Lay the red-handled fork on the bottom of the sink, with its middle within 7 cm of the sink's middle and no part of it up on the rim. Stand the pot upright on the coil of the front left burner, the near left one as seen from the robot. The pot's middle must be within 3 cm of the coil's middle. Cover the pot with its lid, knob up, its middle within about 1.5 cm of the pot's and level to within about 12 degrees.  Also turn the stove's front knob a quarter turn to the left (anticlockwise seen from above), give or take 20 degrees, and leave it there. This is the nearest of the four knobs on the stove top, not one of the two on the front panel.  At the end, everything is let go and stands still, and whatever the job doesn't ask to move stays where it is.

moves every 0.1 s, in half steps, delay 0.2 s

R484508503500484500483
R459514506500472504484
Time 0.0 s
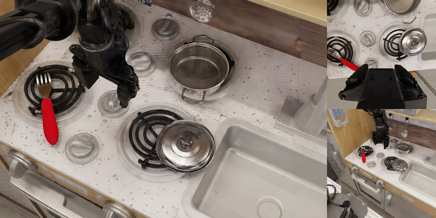C558 R482612329503600500416503554051

R449520510500464504491
R443522511499462506500
R439522509497462506500
R441522507498462504500
R443522507498462504500
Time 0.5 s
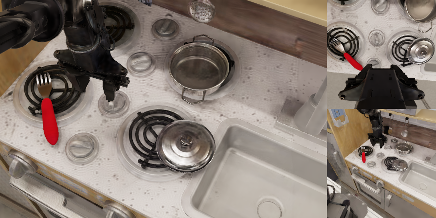C558 R476616332503600501405503531035

R441522507498462504500
R441524505498462504500
R441522507499462506500
R445524505497464506500
R451524504498468504500
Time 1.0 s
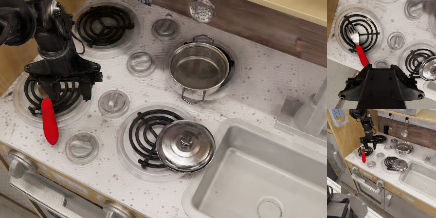C558 R466622334503600501400503497035

R460516502500478504500
R468514501500490504500
R472514502
R474514500500498504500
R474512500500496504500
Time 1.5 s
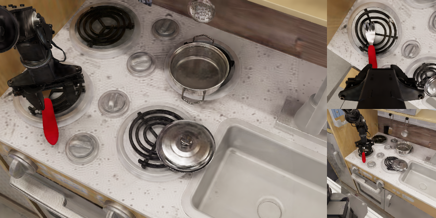C558 R459627335503600499403502477035

R476510500
R478510498
R478510500500498504500
R478508500
R482502500
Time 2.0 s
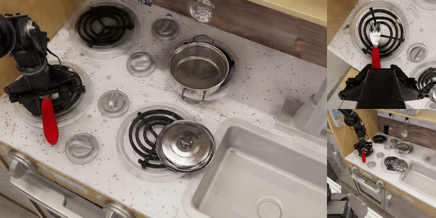C558 R456631335502600499403502474035

R486496501
R486496501
R488496501
R488496501
R490496501
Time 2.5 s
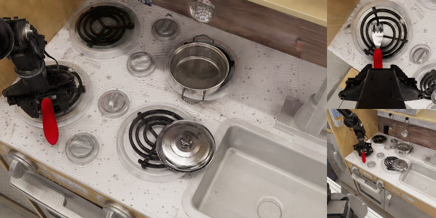C558 R455632335502600498404501474035

R494496501
R496498498
hold
hold
hold
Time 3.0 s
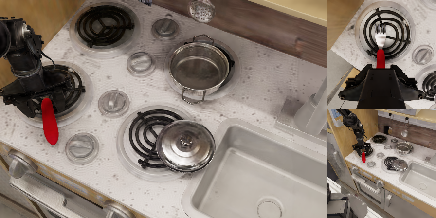C558 R454632335501600499404500474035

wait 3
R502512498
R500520498
R500520498
R500520498
R500518496
R500516496
R500518496
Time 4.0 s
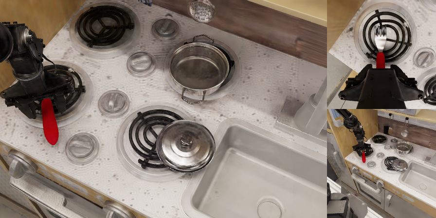C558 R454635335501600501404501474035

R500518496
R500510496
R500506496
R500504496
R500504498
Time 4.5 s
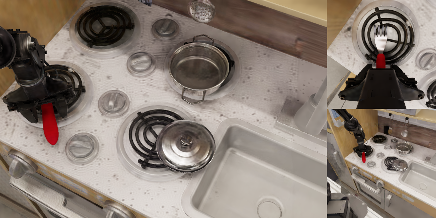C558 R454637335500600501404501474035

hold
R500504498
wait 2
R500500500500500500465
R502500500498500500465
R502500500498500500481
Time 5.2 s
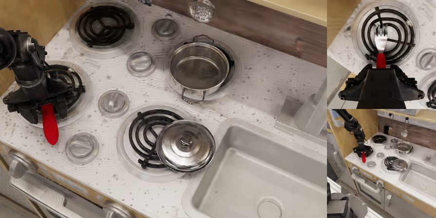C558 R454638335500600501404501474027

R500500500500500500481
R500500498500500500481
R504482498
R508466497
R512452495
R514440501
R510460503
R506482503
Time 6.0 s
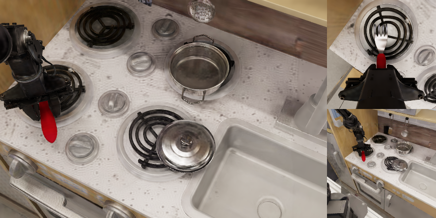C558 R454633334500600499404500472020

R504492500
R504494500
R504496498
R504494500
R504494500
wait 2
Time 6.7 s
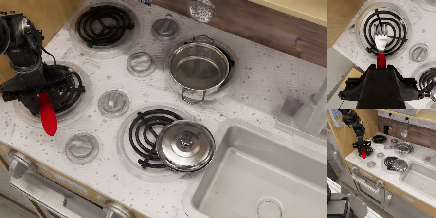C558 R455629334500600500404500473020

hold
R527500490
R554500483
R572498480500502500490
R580498481
R574498482500506498490
R572498480
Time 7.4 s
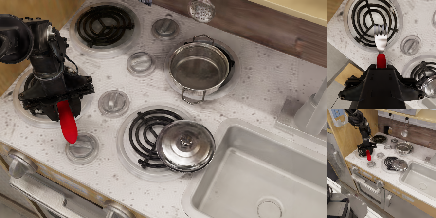C558 R464629330501600498405500469020

R576498479500502500490
R578498477
R581500473
R579500473498504498490
R577500473
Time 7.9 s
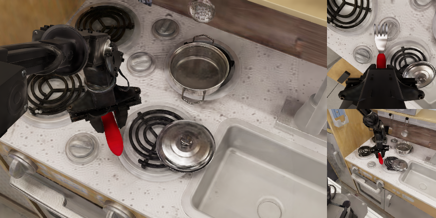C558 R481628325501600497405500468020

R579498475
R579500473
R577500471498504500490
R579498473
R579502473498504498490
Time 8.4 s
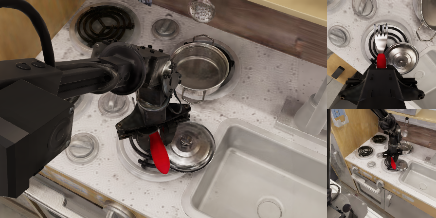C558 R498628318500600496405499468020

R579504473
R577506471496502498490
R579504471
R577504471
R575516470498502500490
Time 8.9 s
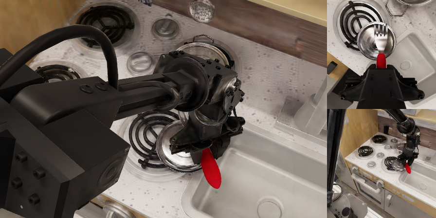C558 R516627312501600495405499468020

R575526469
R565528472496502500490
R552544475
R546560478
R536558483
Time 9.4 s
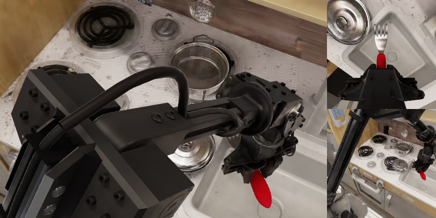C558 R532631306501600494405499467020

R523564488
R512566495
R508562497
R506552499
R506542499
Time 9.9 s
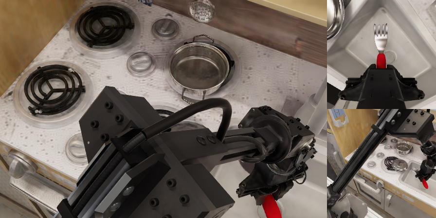C558 R537645304500600493405498468020

R504534498
R504526500
R504522500
R504520502
R504520502
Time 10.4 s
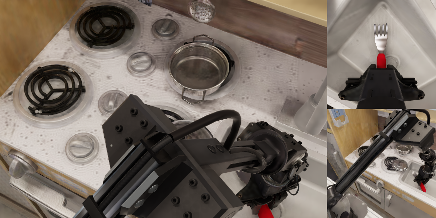C558 R537653303500600492405497468020

R506520501
R504518502
R504514500
R506508501
R504504502
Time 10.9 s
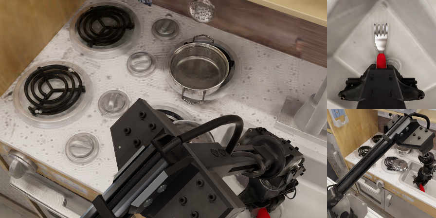C558 R537657303500600492405497468020

R504504500
R506504501
R504504500
hold
hold
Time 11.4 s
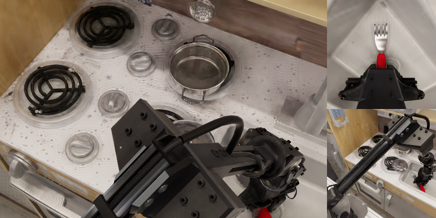C558 R538657303501600492405498468020

hold
R500502500498500500516
R498502500498500500516
R496502500500498500513
hold
R500496502
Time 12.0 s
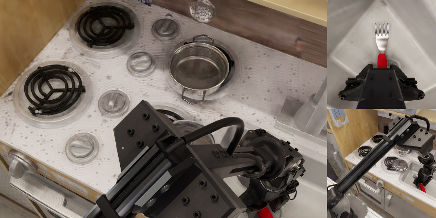C558 R538658303501600492406499467033

R500496502
hold
R500468500
R500438500
R497416506502508500500
R497408508504514500500
R495422512508526503500
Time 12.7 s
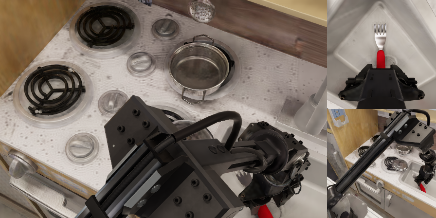C558 R539651304502600492405500468035

R493436515512534505500
R486448519511536507500
R484452523511538507500
R479460530511536507500
R475464538510536505500
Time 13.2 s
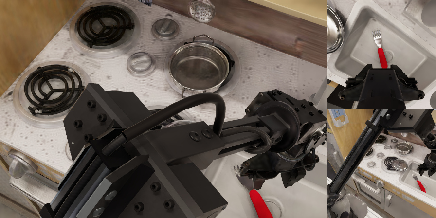C558 R538635307498600499400498493035

R470472542509536507500
R468478547511532507500
R463486551511532507500
R465490553511532507500
R465492555511532507500
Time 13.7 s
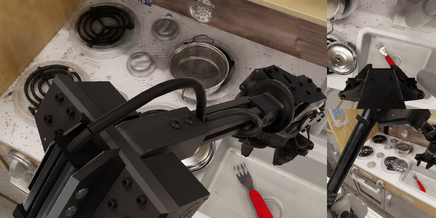C558 R534628314495599510405492529035

R465492555512534505500
R467492557512532505500
R467494555512532505500
R473498560510528505500
R477498558508522505500
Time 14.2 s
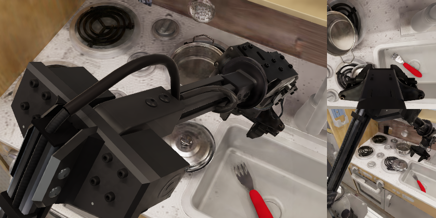C558 R527627326495597522420483558035

R480498546506514503500
R485504539
R489504535
R491506531
R490506523
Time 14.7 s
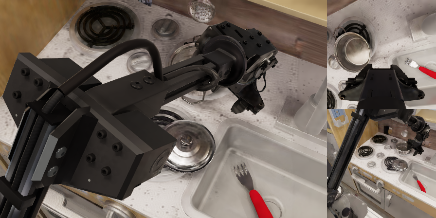C558 R524626336497596528431478569035

R490506519
R490504517
R490504519
R492504517
R493504515
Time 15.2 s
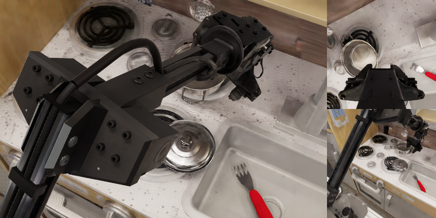C558 R524626342497596529432477569035

R493504509
R492504503
R492502501
R494502501
R494500501
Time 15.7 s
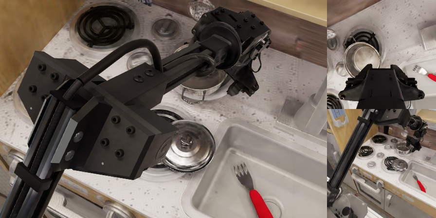C558 R523627344496596529432476569035

R494500501
R496502502
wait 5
R500514504
R501524508
R497528510
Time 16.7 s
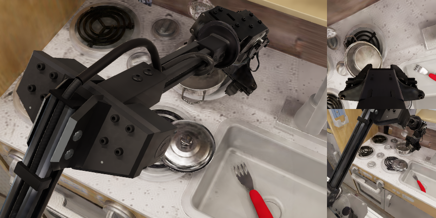C558 R523627344496596528431477569035

R497524508
R499518508
R501516508
R501514508
R501514508
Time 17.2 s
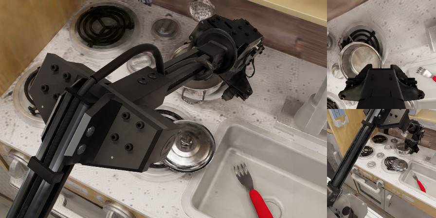C558 R522633345495596527431477569035

R501514508
R501508506
R500504504
hold
hold
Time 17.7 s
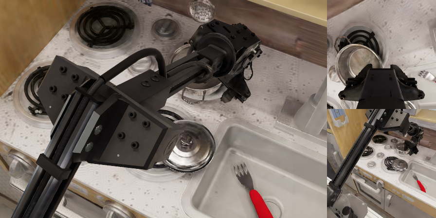C558 R522636346495596527431477569035

hold
hold
hold
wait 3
R498502500500500500465
R498500500502500500465
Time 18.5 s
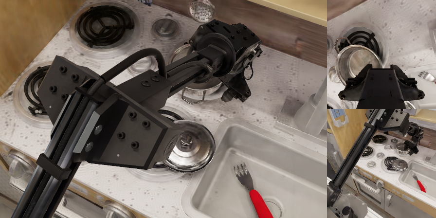C558 R522636347495596527431477569035

R500500500500500500480
R500500498500500500493
R498500498500500502493
R498500498500500502493
R503482492
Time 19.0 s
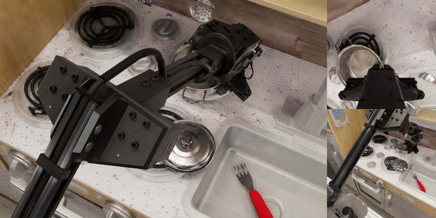C558 R523635347496596528431477569008

R505470484
R508456479
R510446477
R510464483
R511484489
R507494493
R505498494
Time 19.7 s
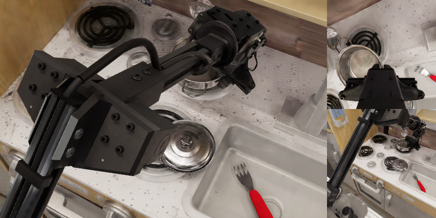C558 R522628345496596529431477568008

R504496496
R504496496
R505498494
R502498496
hold
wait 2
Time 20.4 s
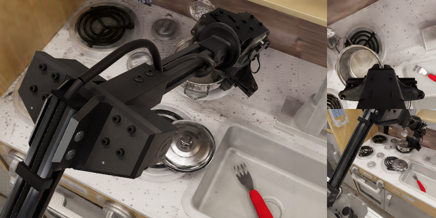C558 R523627344496596528431477569008

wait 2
R470500499
R440500497
R454498502
R445494509502500498493
R429496510
R417496505
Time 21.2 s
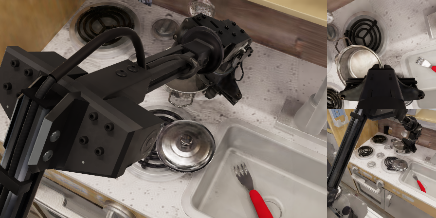C558 R516628341496596527432477570008

R441496509
R443494509
R431496506
R419498503500500498493
R437498506
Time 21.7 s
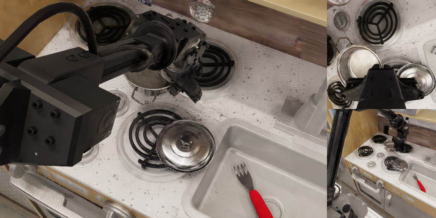C558 R502628341496596528433477571008

R437496506
R427500504
R417498503502498500493
R435496506
R435498506
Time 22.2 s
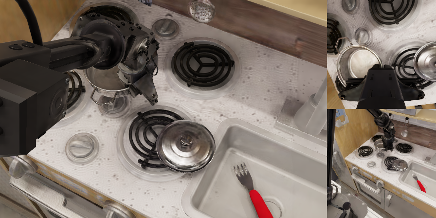C558 R487628341496596527435477573008

R429498504502500498493
R418500501
R437498504502494498493
R447504503504494498493
R449510504
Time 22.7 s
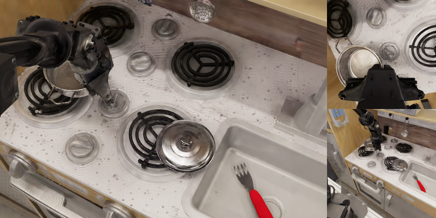C558 R471628341497596527436477573008

R452512500
R462508503
R476516502
R486522501
R490524501
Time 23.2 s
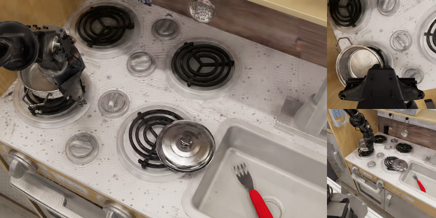C558 R463629341497595530435476572008

R490524499
R490520501
R490520501
R490520499
R492518501
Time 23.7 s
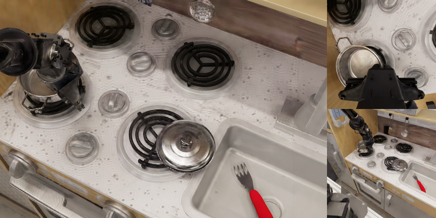C558 R462633341497595530435475572008

R494510501
R494506501
R494504501
R494504501
R494504501
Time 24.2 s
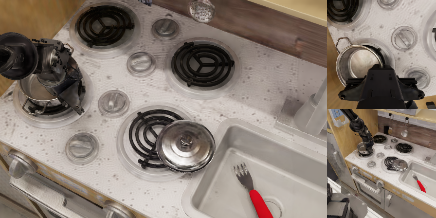C558 R461635341497595530435476572008

R494502503
R496502500
hold
hold
R500500500500500500526
R500502500498500500526
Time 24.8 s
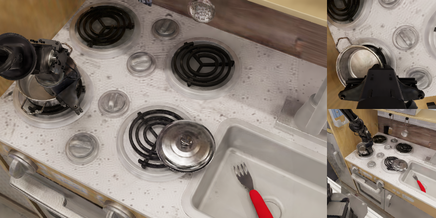C558 R460635341497595530435475572008

R500500500498500500519
hold
hold
hold
hold
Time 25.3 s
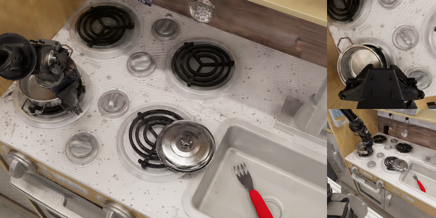C558 R460635341497595530435475572032

R501476494
R503450488
R513440487500496500500
R521440486498492498500
R548464482494490497500
R570484478490488497500
R586498476486490497500
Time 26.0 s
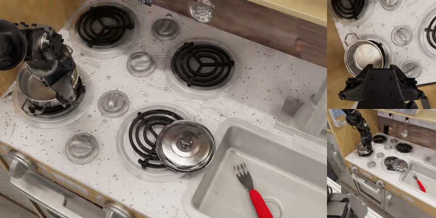C558 R461626338496597526429479568032

R588498480488492497500
R586502478488492497500
R584502479490492497500
R585506475486492497500
R586504476486490497500
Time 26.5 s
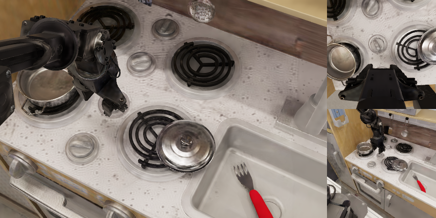C558 R478625332497599513418490557032

R560502483492496497500
R558506481492498499500
R562508477490490499500
R564508480492492497500
R558508479494498497500
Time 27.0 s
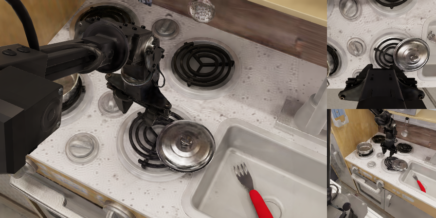C558 R492626328498600504413496549032

R546508482
R537506485
R531504487
R527504488
R523504490
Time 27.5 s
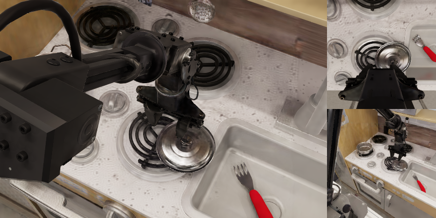C558 R502629324499600500411499546032

R523504492
R523502492
R523502492
R519502494
R512500495
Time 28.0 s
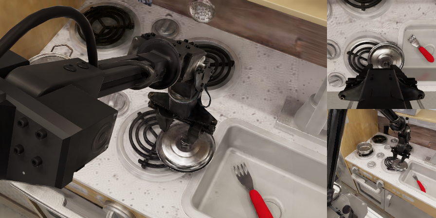C558 R506630323499600500411499546032

R508500497
R508498499
R506498499
R508498499
R506500499
hold
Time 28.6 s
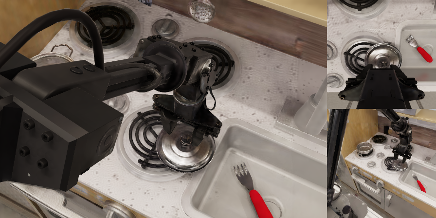C558 R508630322499600500411499546032

hold
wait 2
R496510498
R496516498
R496520498
R494518497
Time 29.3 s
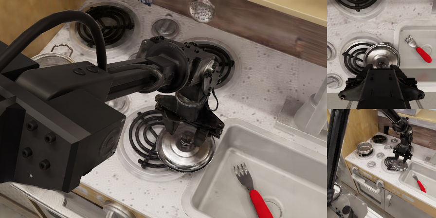C558 R508630322499600500412499547032

R494516497
R494516499
R492518497
R494514497
R494508497
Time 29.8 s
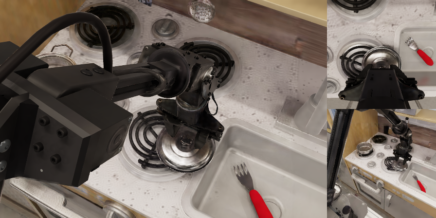C558 R509634323500600501412500547032

R494504497
R494504499
R494504497
hold
hold
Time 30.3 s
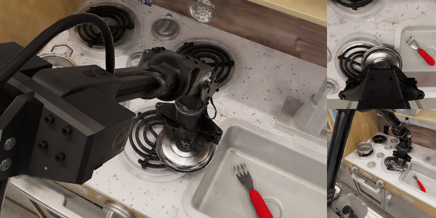C558 R508635322500600501412500547032

hold
hold
R500500500500498500467
R500500500500500500467
R502500500500500500482
R502500500500500500484
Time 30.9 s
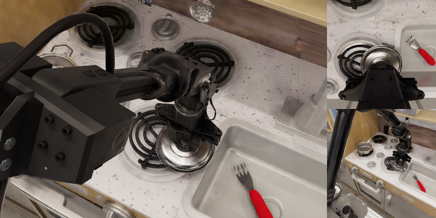C558 R508635322500600501412500547018

R500500500500500500484
R498500500498500500484
R498480504
R499462506
R497448506
R499436510
R501454510
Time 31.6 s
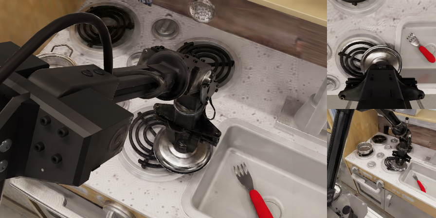C558 R507633321498600498412499547017

R501478508
R500492504
R498494502
R498494502
R498494502
R500494502
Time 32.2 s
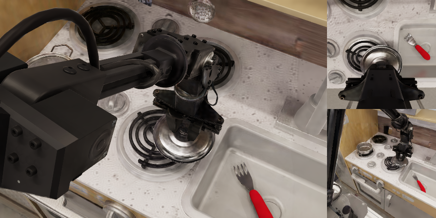C558 R507627322498600499412499547017

hold
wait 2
R477498514
R452496524
R435496532
R425496535
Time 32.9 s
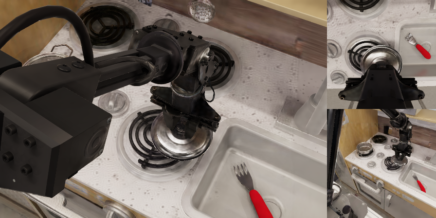C558 R505626323499600499413499549017

R433496530
R431498530500494500490
R429498530
R429498530
R429496532
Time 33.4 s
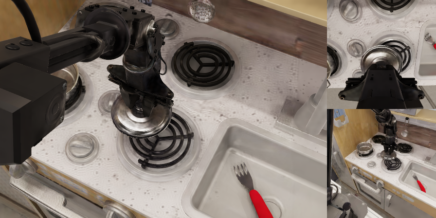C558 R490624331499600499413499549017

R427498534
R429500530
R427502530
R427502530
R431504528
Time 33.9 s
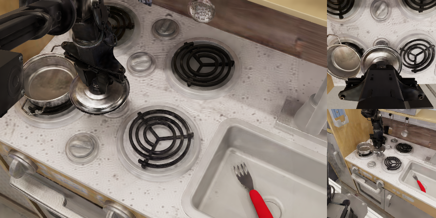C558 R474622339499600501413499548017

R433502528
R438504525
R448506519
R459516512
R469522511
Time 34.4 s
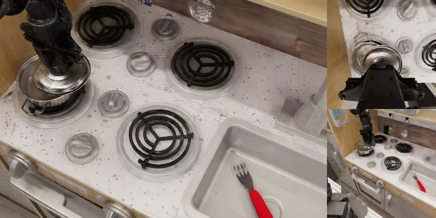C558 R459621347499600501412499548017

R475522508
R486524503
R494524499
R498524500
R500522502
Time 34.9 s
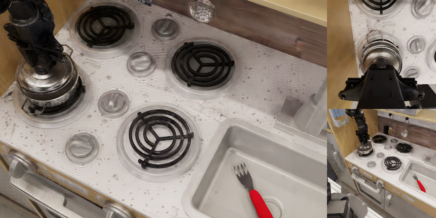C558 R453624349499600499412499547017

R498522500
R498522500
R500518500
R500512498
R502510498
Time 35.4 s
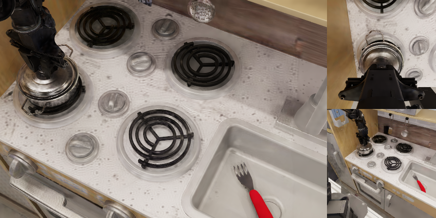C558 R453627349499600499412499547017

R500508500
R500508500
R500508500
R500506498
hold
hold
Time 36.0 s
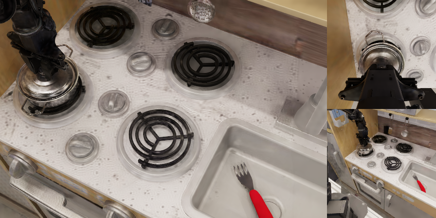C558 R453628349499600499412499547017

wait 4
R500500500500500500534
R500498502500500500534
R500498502500500500526
R500500498500500500507
hold
hold
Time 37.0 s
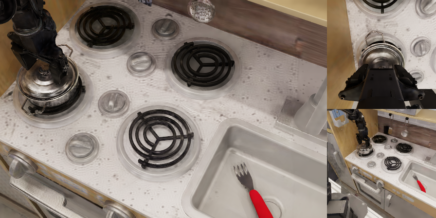C558 R453628349499600500412499547049

hold
R502480498
R505460494
R512466481
R519474472500498500500
R530492452498496500500
R537502443500494500500
R546506436
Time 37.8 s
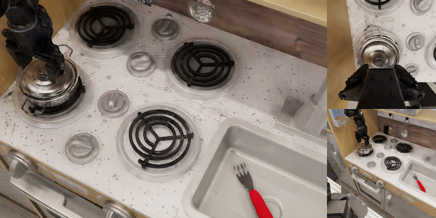C558 R453624345499600499411499545049

R550504438502500500500
R543500448
R538510451502500500500
R539520449502498500500
R527514464
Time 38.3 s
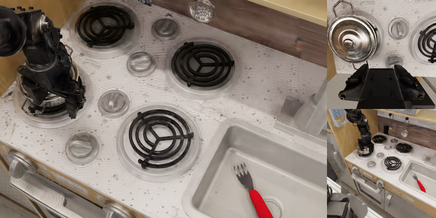C558 R462626331499600500409500541049

R518522481
R513536489
R512540483
R509528485
R507524491
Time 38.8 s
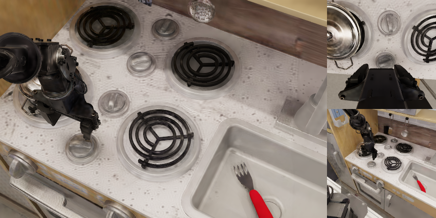C558 R466631325500600502408499539049

R504524496
R503526494
R503522494
R505518494
R505518494
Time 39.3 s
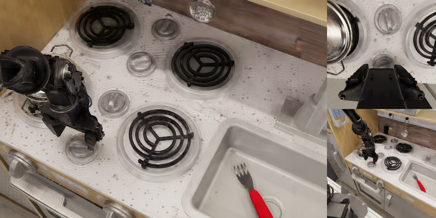C558 R467637324500600502408499540049

R504518496
R504518496
R504510496
R504504496
R504502498
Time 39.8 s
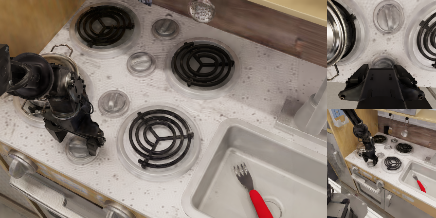C558 R467641324500600501408500539049

R504502498
R504502498
R502502498
hold
hold
hold
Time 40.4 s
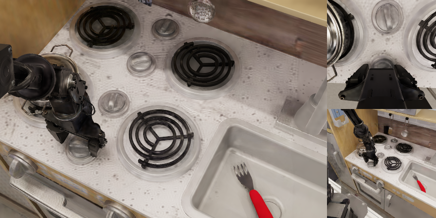C558 R467641324500600501408500540049

R500500500500500500478
R500500500500500500478
R500500500500500500488
R500500500500498500491
R500500498498500502491
R500500500500500500491
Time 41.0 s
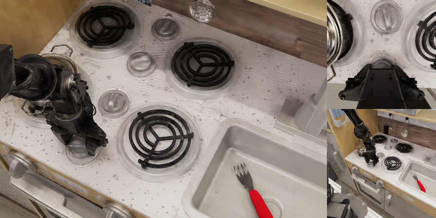C558 R468641324500600501408500539038

R500500500500454500490
R500498502500410500490
R500500500500400500490
R500500500500400500490
R500500500500400500490
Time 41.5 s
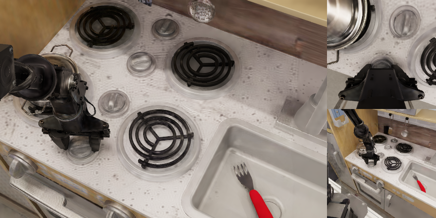C558 R467641324500600500400500496038

R500500500500398500490
R500500500500398500490
R500500502500398500490
R502500502500444500490
R502500502502490500490
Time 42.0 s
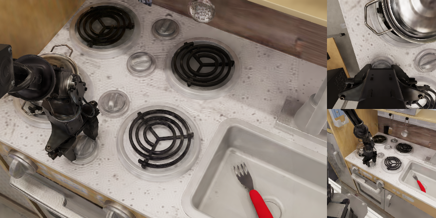C558 R466641323500600499448500414038

hold
hold
R500500500500500500514
R502500502500502500514
R500500500500500500509
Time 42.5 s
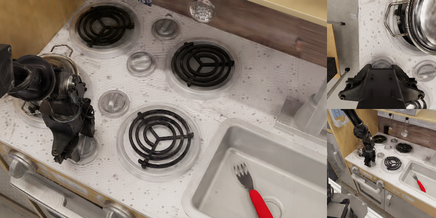C558 R466641323500600499463500407039

hold
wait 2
R502466502
R504434504
R522414504
R542406500
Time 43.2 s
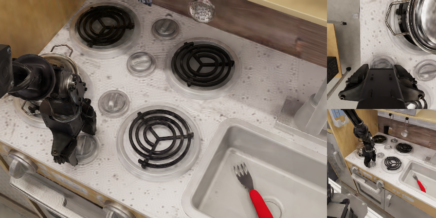C558 R466639322500600497462498407049

R554408497
R562406498504504498500
R540442500
R520476502504504498500
R504494498
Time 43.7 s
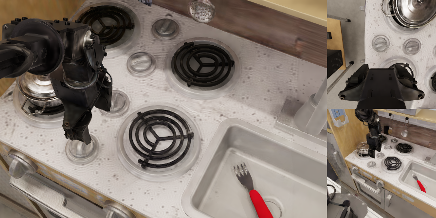C558 R476619321500600497462497408049

R500496498
hold
hold
hold
hold
hold
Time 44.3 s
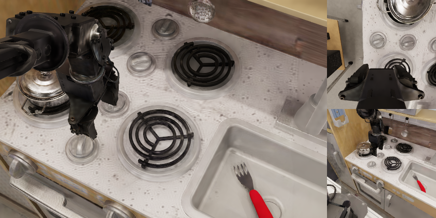C558 R477617321500600498461499408049

hold
hold
hold
hold
hold
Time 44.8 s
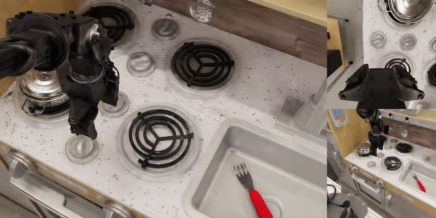C558 R477617321500600498461498408049

hold
hold
hold
hold
hold
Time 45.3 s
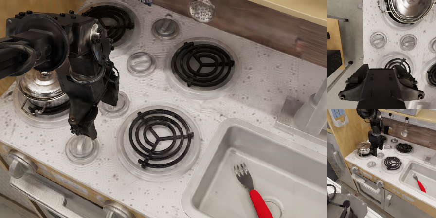C558 R477617321500600498461498408049

done
